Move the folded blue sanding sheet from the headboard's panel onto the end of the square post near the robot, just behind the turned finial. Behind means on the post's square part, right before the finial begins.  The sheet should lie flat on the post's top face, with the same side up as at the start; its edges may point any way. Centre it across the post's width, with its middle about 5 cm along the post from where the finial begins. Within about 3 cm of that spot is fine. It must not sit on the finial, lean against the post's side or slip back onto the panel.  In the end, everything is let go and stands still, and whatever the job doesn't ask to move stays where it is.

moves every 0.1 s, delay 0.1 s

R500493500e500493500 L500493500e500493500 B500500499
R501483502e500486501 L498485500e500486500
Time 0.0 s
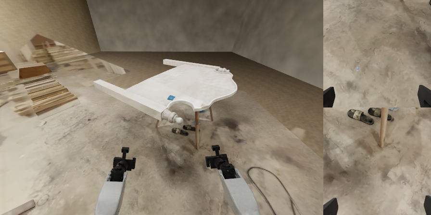C535 R589689365508563578599484503089e583657214 L439689361491563577599513501089e451657211 E500536

R501477502e500480502 L498479500e500480500
R501475502e500478501 L498477500e500478500
R501475502e500477501 L498477500e500477500
R501475501e500477501 L499477500e500477500
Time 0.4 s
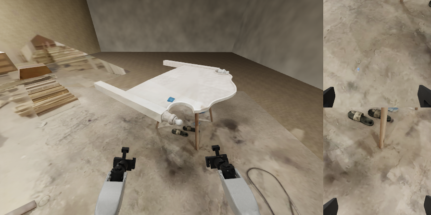C535 R589689365508563577599484503089e583658214 L439689361491563577599513501089e451658211 E500536

R501475501e500477501 L500477500e500477500
R501474502e500477501 L499477500e500477500
R501474502e500477501 L499477500e500477500
R501474502e500477501 L499477500e500477500
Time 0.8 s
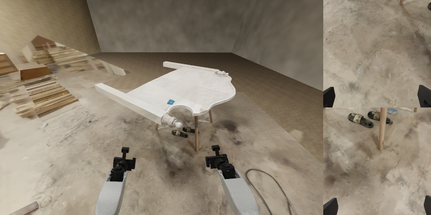C535 R589689365508563577599484503089e583658214 L439689361491563577599513501089e451658211 E500536

R501475501e500477501 L499477500e500477500
R501475501e500477501 L499477500e500477500
R501475501e500477501 L500477500e500477500
R501475501e500477501 L500477500e500477500
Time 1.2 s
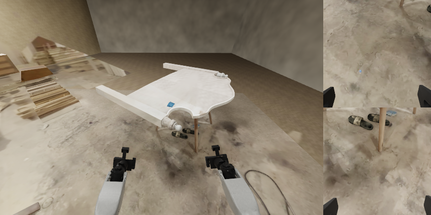C535 R589689365508563577599484503089e583658214 L439689361491563577599513501089e451658211 E500536

R501475501e500477501 L500477500e500477500
R500477501e500477501 L499477500e500477500
R500477500e500477500 L500478500e500477500
R500477500e500477500 L500477500e500477500
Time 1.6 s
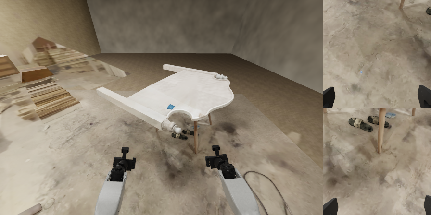C535 R589689365508563577599484503089e583658214 L439689361491563577599513501089e451658211 E500536

R500477500e500478500 L500477500e500477500
R501476501e500478501 L500477500e500478500
R501476501e500477500 L500478500e500477500
R500477500e500477500 L499477500e499477500
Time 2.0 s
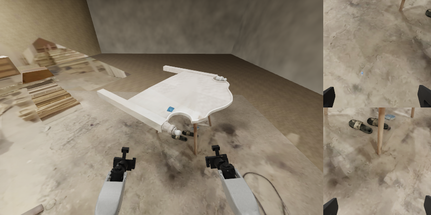C535 R589689365508563577599484503089e583658214 L439689361491563577599513501089e451657211 E500536

R500477500e500477500 L499477500e499477500
R501477500e500477500 L500477500e500477500
R501477500e500477500 L500477500e500477500
R500477500e500477500 L500477500e500477500
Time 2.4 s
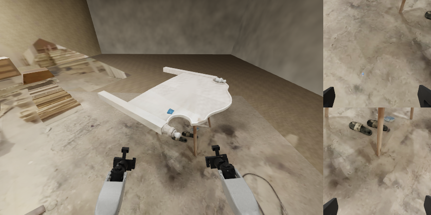C535 R589689365508563577599484503089e583658214 L439689361491563577599513501089e451658211 E500536

R500477500e500477500 L500477500e500477500
R500477500e500477500 L500477500e500477500
R500477500e500477500 L500477500e500477500
R500477500e500477500 L499477500e500477500
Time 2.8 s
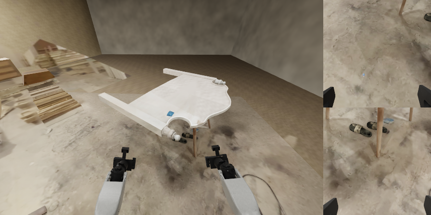C535 R589689365508563577599484503089e583658214 L439689361491563577599513501089e451658211 E500536

R501476500e500477500 L499478500e500478500
R501477500e500478500 L500478500e500478500
R500477500e500477500 L500477500e500478500
R500477501e500477500 L500477500e500477500
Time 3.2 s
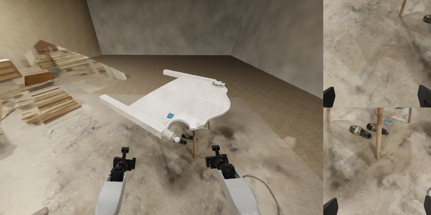C535 R589689365508563577599484503089e583658214 L439689361491563577599513501089e451657211 E500536

R501477501e500477501 L500477500e500477500
R501477500e500477500 L500477500e500477500
R500476500e500477500 L500477500e500477500
R500477500e500477500 L500477500e500477500
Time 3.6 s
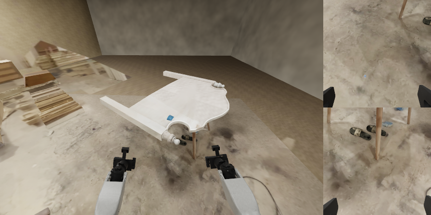C535 R589689365508563577599484503089e583658214 L439689361491563577599513501089e451658211 E500536

R500477500e500477500 L500477500e500477500
R500477500e500477500 L500477500e500477500
R500477500e500477500 L500477500e500477500
R500477500e500477500 L500478500e500477500
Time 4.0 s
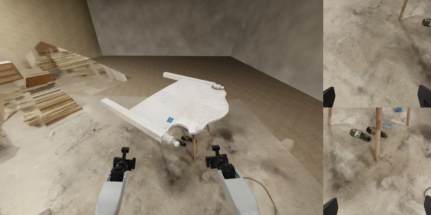C535 R589689365508563577599484503089e583658214 L439689361491563577599513501089e451658211 E500536

R501477500e500477500 L500478500e500477500
R501477500e500477500 L500477500e500477500
R500477500e500478500 L500477500e500478500
R500477500e500478500 L500477500e500478500
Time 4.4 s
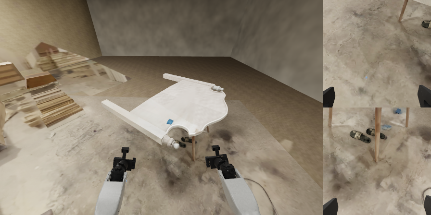C535 R589689365508563577599484503089e583658214 L439689361491563577599513501089e451658211 E500536

R500481500e500481500 L500481500e500481500
R500488500e500488500 L500488500e500488500
R500494500e500493500 L500494500e500493500
R500498500e500494500 Le500495500
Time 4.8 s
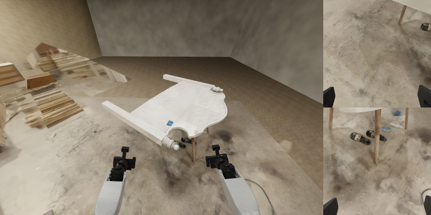C535 R589688365508562578599484503089e583658214 L439687361491562578599513501089e451658211 E500536

Re500495500 Le500495500
Re500495500 Le500495500
hold
hold
hold
hold
R500498500
R501498500
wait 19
B505500496
B510500492
B515499489
B518499487
B520499487
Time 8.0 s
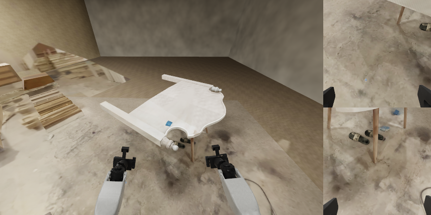C535 R589688365508563578599484503089e583658214 L439687361491562578599513501089e451658211 E500536

B520498487
B520498487
B520498487
B520498487
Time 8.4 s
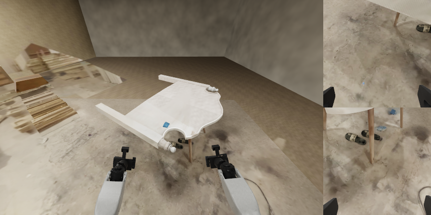C535 R589688365508563578599484503089e583658214 L439687361491562578599513501089e451658211 E500536

B519498487
B519498487
B519498487
B520498487
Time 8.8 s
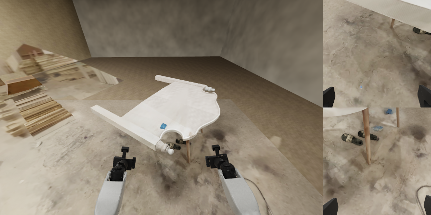C535 R589688365508563578599484503089e583658214 L439687361491562578599513501089e451658211 E500536

B520498487
B520498487
B520498487
B520498487
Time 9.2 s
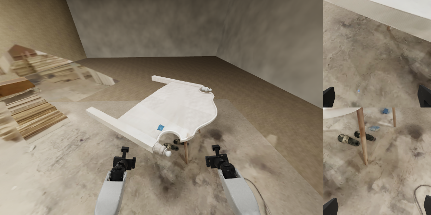C535 R589688365508563578599484503089e583658214 L439687361491562578599513501089e451658211 E500536

B520498487
B520498487
B520498487
B520498487
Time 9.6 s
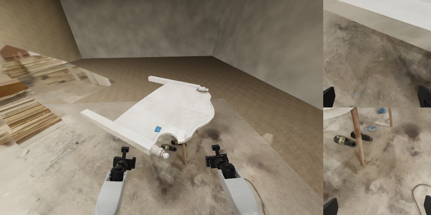C535 R589688365508563578599484503089e583658214 L439687361491562578599513501089e451658211 E500536

B520498487
B520498487
B519498487
B519498487
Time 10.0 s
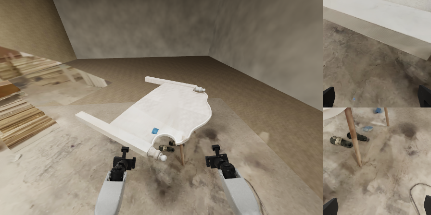C535 R589688365508563578599484503089e583658214 L439687361491562578599513501089e451658211 E500536

B519498487
B520498487
B520498487
B520498487
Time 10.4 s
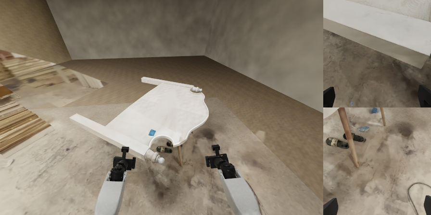C535 R589688365508563578599484503089e583658214 L439687361491562578599513501089e451658211 E500536

B520498487
B520498487
B520498487
B520498487
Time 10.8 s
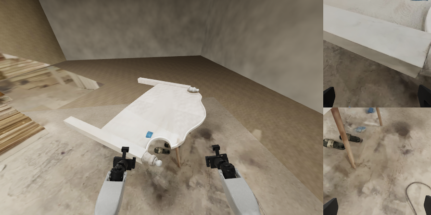C535 R589688365508563578599484503089e583658214 L439687361491562578599513501089e451658211 E500536

B520498487
B520498487
B520498487
B520498487
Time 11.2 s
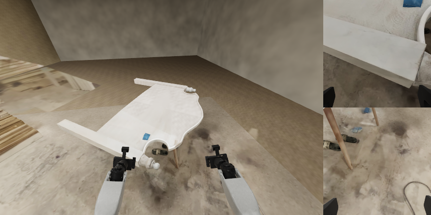C535 R589688365508563578599484503089e583658214 L439687361491562578599513501089e451658211 E500536

B520498487
B520498487
B520498487
B519498487
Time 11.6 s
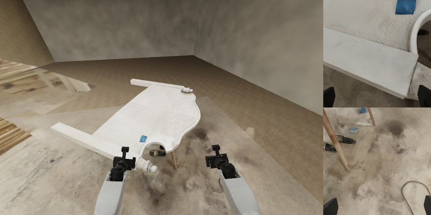C535 R589688365508563578599484503089e583658214 L439687361491562578599513501089e451658211 E500536

B519498487
B519498487
B520498487
B520499487
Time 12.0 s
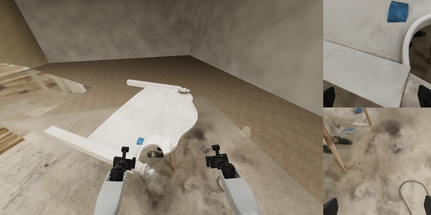C535 R589688365508563578599484503089e583658214 L439687361491562578599513501089e451658211 E500536

B520499487
B515499491
B510499495
B505499498
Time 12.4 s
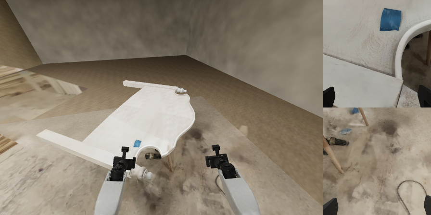C535 R589688365508563578599484503089e583658214 L439687361491562578599513501089e451658210 E500536

hold
R499498500
hold
B506500500
B511501500
B516502500
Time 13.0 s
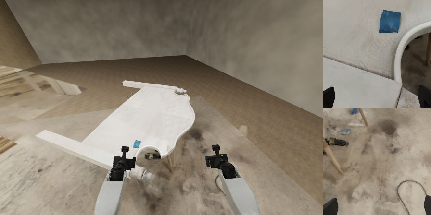C535 R589688365508563578599484503089e583658215 L439687361491562578599513501089e451658211 E500536

B518502500
B519502500
B519502500
B519502500
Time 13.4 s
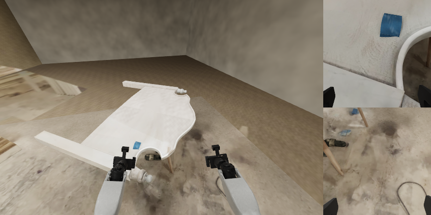C535 R589688365508563578599484503089e583658214 L439687361491562578599513501089e451658211 E500536

B514501500
R501498500 B510501500
B505500500
hold
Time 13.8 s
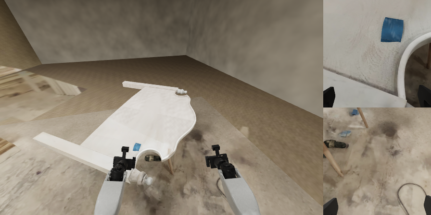C535 R589688365508563578599484503089e583658214 L439687361491562578599513501089e451658211 E500536

hold
hold
L502503514498502500491
L504508528496503499491
L504508538495504499495
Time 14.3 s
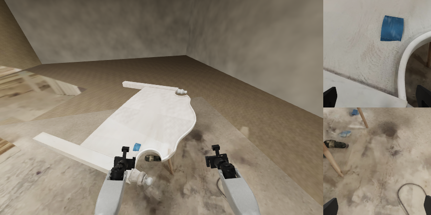C535 R589688365508563578599484503089e583658214 L440691365493565575599513498080e450657215 E500536

L501499527498502500500
L501502525497502500500
L504513527495503500500
L505517533494504500500
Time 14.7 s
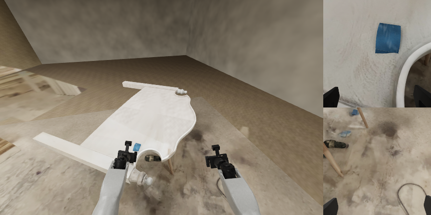C535 R589688365508563578599484503089e583658214 L441693375496568573599512495080e448656226 E500536

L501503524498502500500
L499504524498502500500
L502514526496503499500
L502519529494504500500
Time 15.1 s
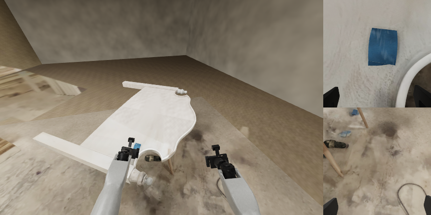C535 R589688365508563578599484503089e583658214 L443701385500574567599510489080e447653240 E500536

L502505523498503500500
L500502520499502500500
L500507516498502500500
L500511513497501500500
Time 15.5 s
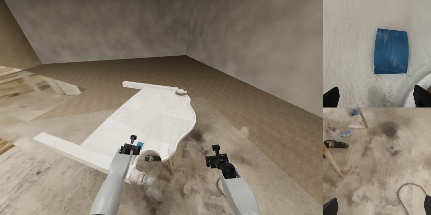C535 R589688365508563578599484503089e583658214 L443705393503577564599509485080e447649250 E500536

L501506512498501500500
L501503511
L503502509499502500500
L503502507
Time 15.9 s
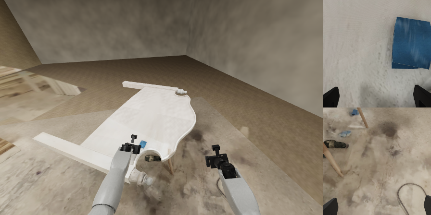C535 R589688365508563578599484503089e583658214 L443708397503578563598508485080e447647256 E500536

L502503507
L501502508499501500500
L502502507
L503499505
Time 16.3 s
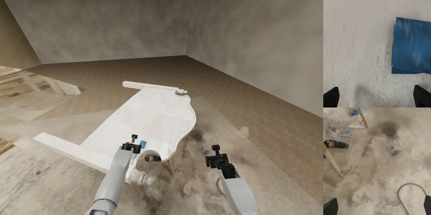C535 R589688365508563578599484503089e583658214 L443710399504579561598508483080e447645259 E500536

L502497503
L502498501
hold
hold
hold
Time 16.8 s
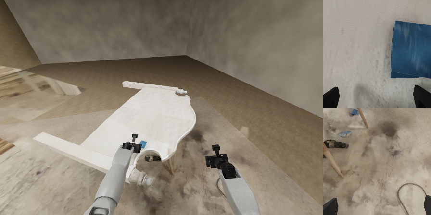C535 R589688365508563578599484503089e583658214 L444710400504579561598508483080e448644260 E500536

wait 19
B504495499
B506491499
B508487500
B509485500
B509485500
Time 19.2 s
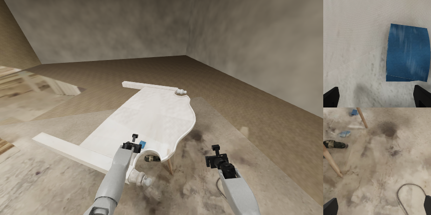C535 R589688365508563578599484503089e583658214 L444710400505579561598508483080e447644260 E500536

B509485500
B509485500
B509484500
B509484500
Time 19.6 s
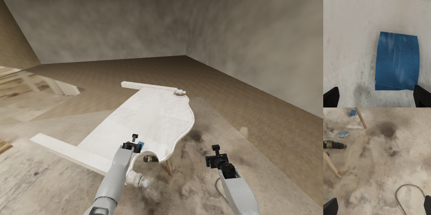C535 R589688365508563578599484503089e583658214 L444710400505579561598508483080e448644260 E500536

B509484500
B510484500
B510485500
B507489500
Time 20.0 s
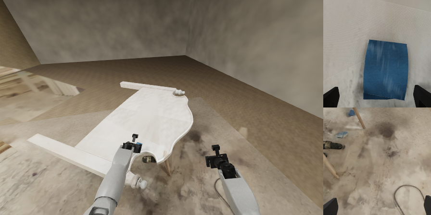C535 R589688365508563578599484503089e583658214 L444710400505579561598508483080e447644260 E500536

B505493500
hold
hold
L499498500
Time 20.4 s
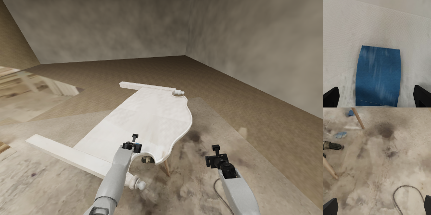C535 R589688365508563578599484503089e583658214 L444710400505579561598508482080e448644260 E500536

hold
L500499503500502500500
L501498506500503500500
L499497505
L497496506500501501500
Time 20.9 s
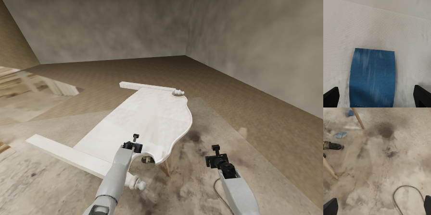C535 R589688365508563578599484503089e583658214 L445710401507579561598507480080e447643262 E500536

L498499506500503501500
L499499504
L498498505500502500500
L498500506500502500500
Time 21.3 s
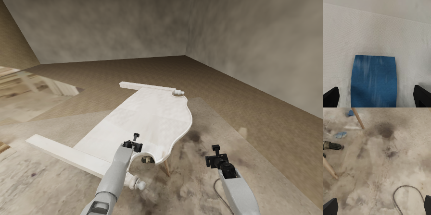C535 R589688365508563578599484503089e583658214 L445710403509579561597508476080e446642265 E500536

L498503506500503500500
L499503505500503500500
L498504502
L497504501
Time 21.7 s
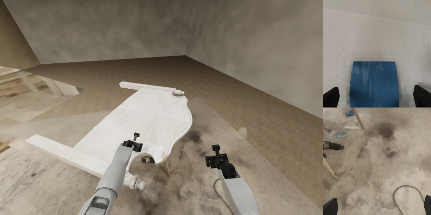C535 R589688365508563578599484503089e583658214 L445712405511579560596507473080e446640267 E500536

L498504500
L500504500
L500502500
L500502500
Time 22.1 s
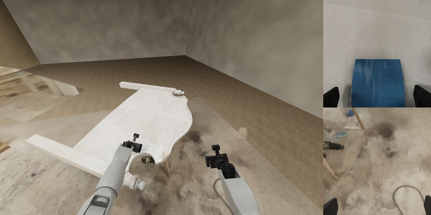C535 R589688365508563578599484503089e583658214 L444714405511579560596507473080e446639268 E500536

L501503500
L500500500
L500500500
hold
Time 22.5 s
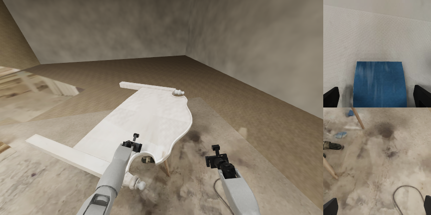C535 R589688365508563578599484503089e583658214 L444714405511579561596507473080e446639269 E500536

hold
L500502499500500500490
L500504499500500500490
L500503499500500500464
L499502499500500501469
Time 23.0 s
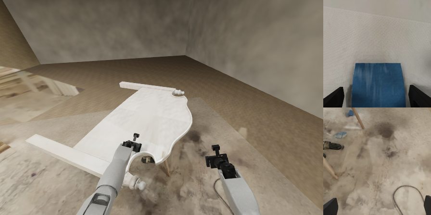C535 R589688365508563578599484503089e583658214 L445714406512578561596507472056e446639269 E500536

L498501498500499501483
L497501498500499501495
L498501498499500500495
L499501498499500500495
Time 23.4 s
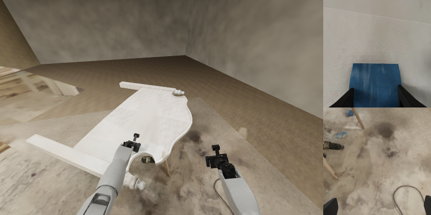C535 R589688365508563578599484503089e583658214 L445715406511578561596508472044e446639269 E500536

L498499499499499500505
L498497498
L499492498
L499487499
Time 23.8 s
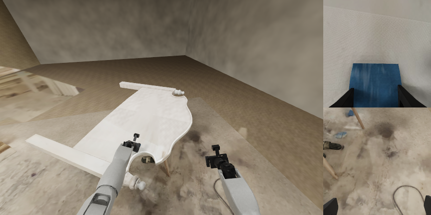C535 R589688365508563578599484503089e583658214 L445715405511579560596507473044e446639269 E500536

L500475500
L498464502
L497473503
L497488502
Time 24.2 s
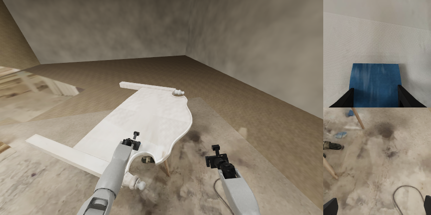C535 R589688365508563578599484503089e583658214 L445707405511579560596508473044e445641266 E500536

L499496500
L500498499
L500497500
L500496501
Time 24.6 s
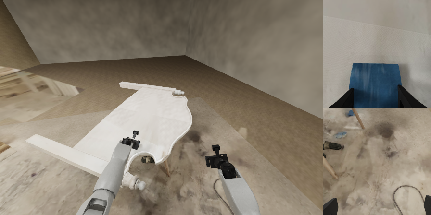C535 R589688365508563578599484503089e583658214 L445706405511579560596508473044e444641265 E500536

L500496501
L499497501
L499497501
L500498501
L500498501
L501497501
L501497501
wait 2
L495496486501501501500
L488494473
L488500475
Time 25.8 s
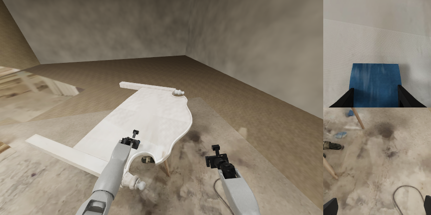C535 R589688365508563578599484503089e583658214 L445701402512577562596508472044e442642262 E500536

L484507471
L486501468
L488496469
L484502465
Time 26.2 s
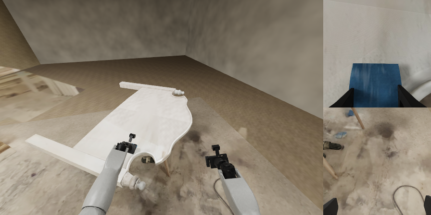C535 R589688365508563578599484503089e583658214 L440702393511578562596508472044e437646251 E500536

L483503463
L486502464
L486502465
L486502464
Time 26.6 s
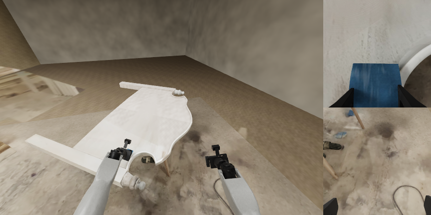C535 R589688365508563578599484503089e583658214 L434702380511578561596508472044e432649238 E500536

L486502466
L485504464
L486504463
L487504466
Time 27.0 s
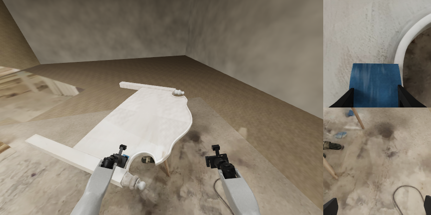C535 R589688365508563578599484503089e583658214 L428702366511578561596508472044e427651225 E500536

L487506468
L490506471
L491505476
L493505479
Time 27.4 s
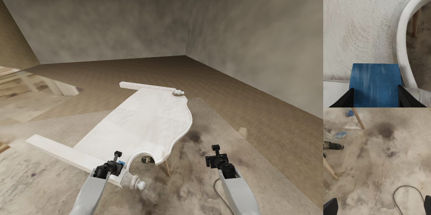C535 R589688365508563578599484503089e583658214 L424705355511579561596508473044e424650215 E500536

L496503486
L498505491
L498506493
L498506494
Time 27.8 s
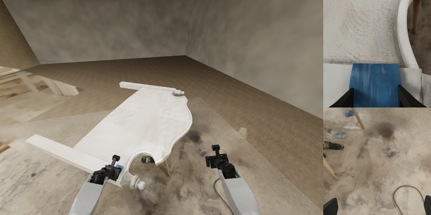C535 R589688365508563578599484503089e583658214 L423706351511579561596508472044e423650210 E500536

L498507494
L498508494
L498505496
L499505497
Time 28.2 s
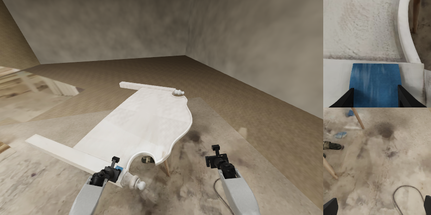C535 R589688365508563578599484503089e583658214 L422709349511579561596508472044e423650209 E500536

L500505499
L500503499
hold
hold
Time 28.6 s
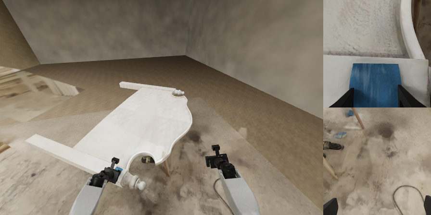C535 R589688365508563578599484503089e583658214 L421710349511579561596508472044e423650209 E500536

hold
hold
L501499499500500500524
L501498498500499500524
L501489498500499500515
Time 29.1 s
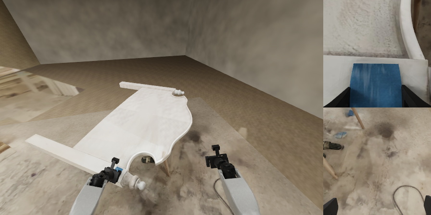C535 R589688365508563578599484503089e583658214 L421710349511579561596508472065e423650209 E500536

L501480498
L498464492503500494513
L494454484506501488513
L488455472509501491517
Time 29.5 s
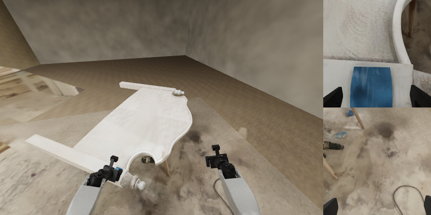C535 R589688365508563578599484503089e583658214 L422696347518574565596500473078e422649203 E500536

L489462465511500496511
L497482473506500498506
L505498486
L504501498
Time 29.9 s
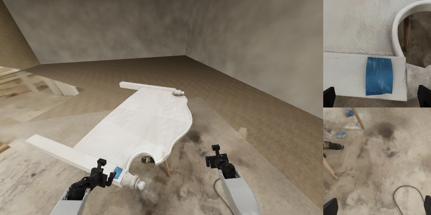C535 R589688365508563578599484503089e583658214 L418687338519567572596501473089e420647192 E500536

L501497501
L501497500
L500498500
hold
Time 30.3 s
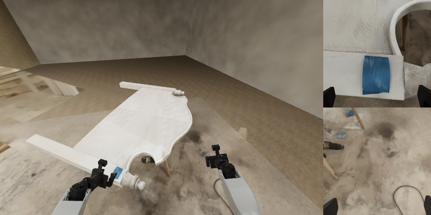C535 R589688365508563578599484503089e583658214 L419688338520567572596500473089e421648191 E500536

hold
hold
hold
hold
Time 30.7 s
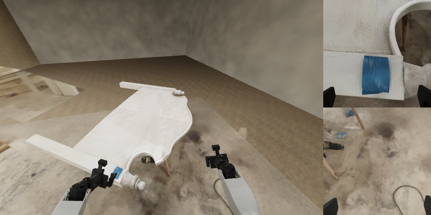C535 R589688365508563578599484503089e583658214 L419688338520567572596500473089e421648191 E500536

hold
hold
hold
hold
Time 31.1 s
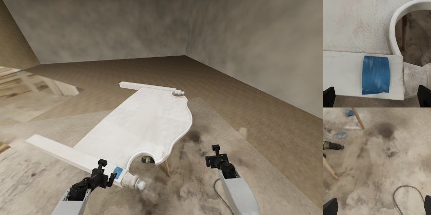C535 R589688365508563578599484503089e583658214 L419688338520567572596500473089e421648191 E500536

hold
hold
hold
hold
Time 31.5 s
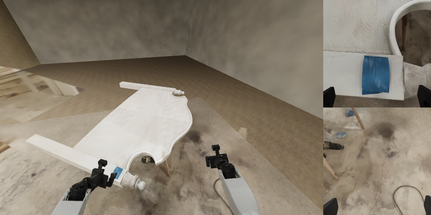C535 R589688365508563578599484503089e583658214 L419688338520567572596500473089e421648191 E500536

hold
hold
hold
hold
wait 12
done
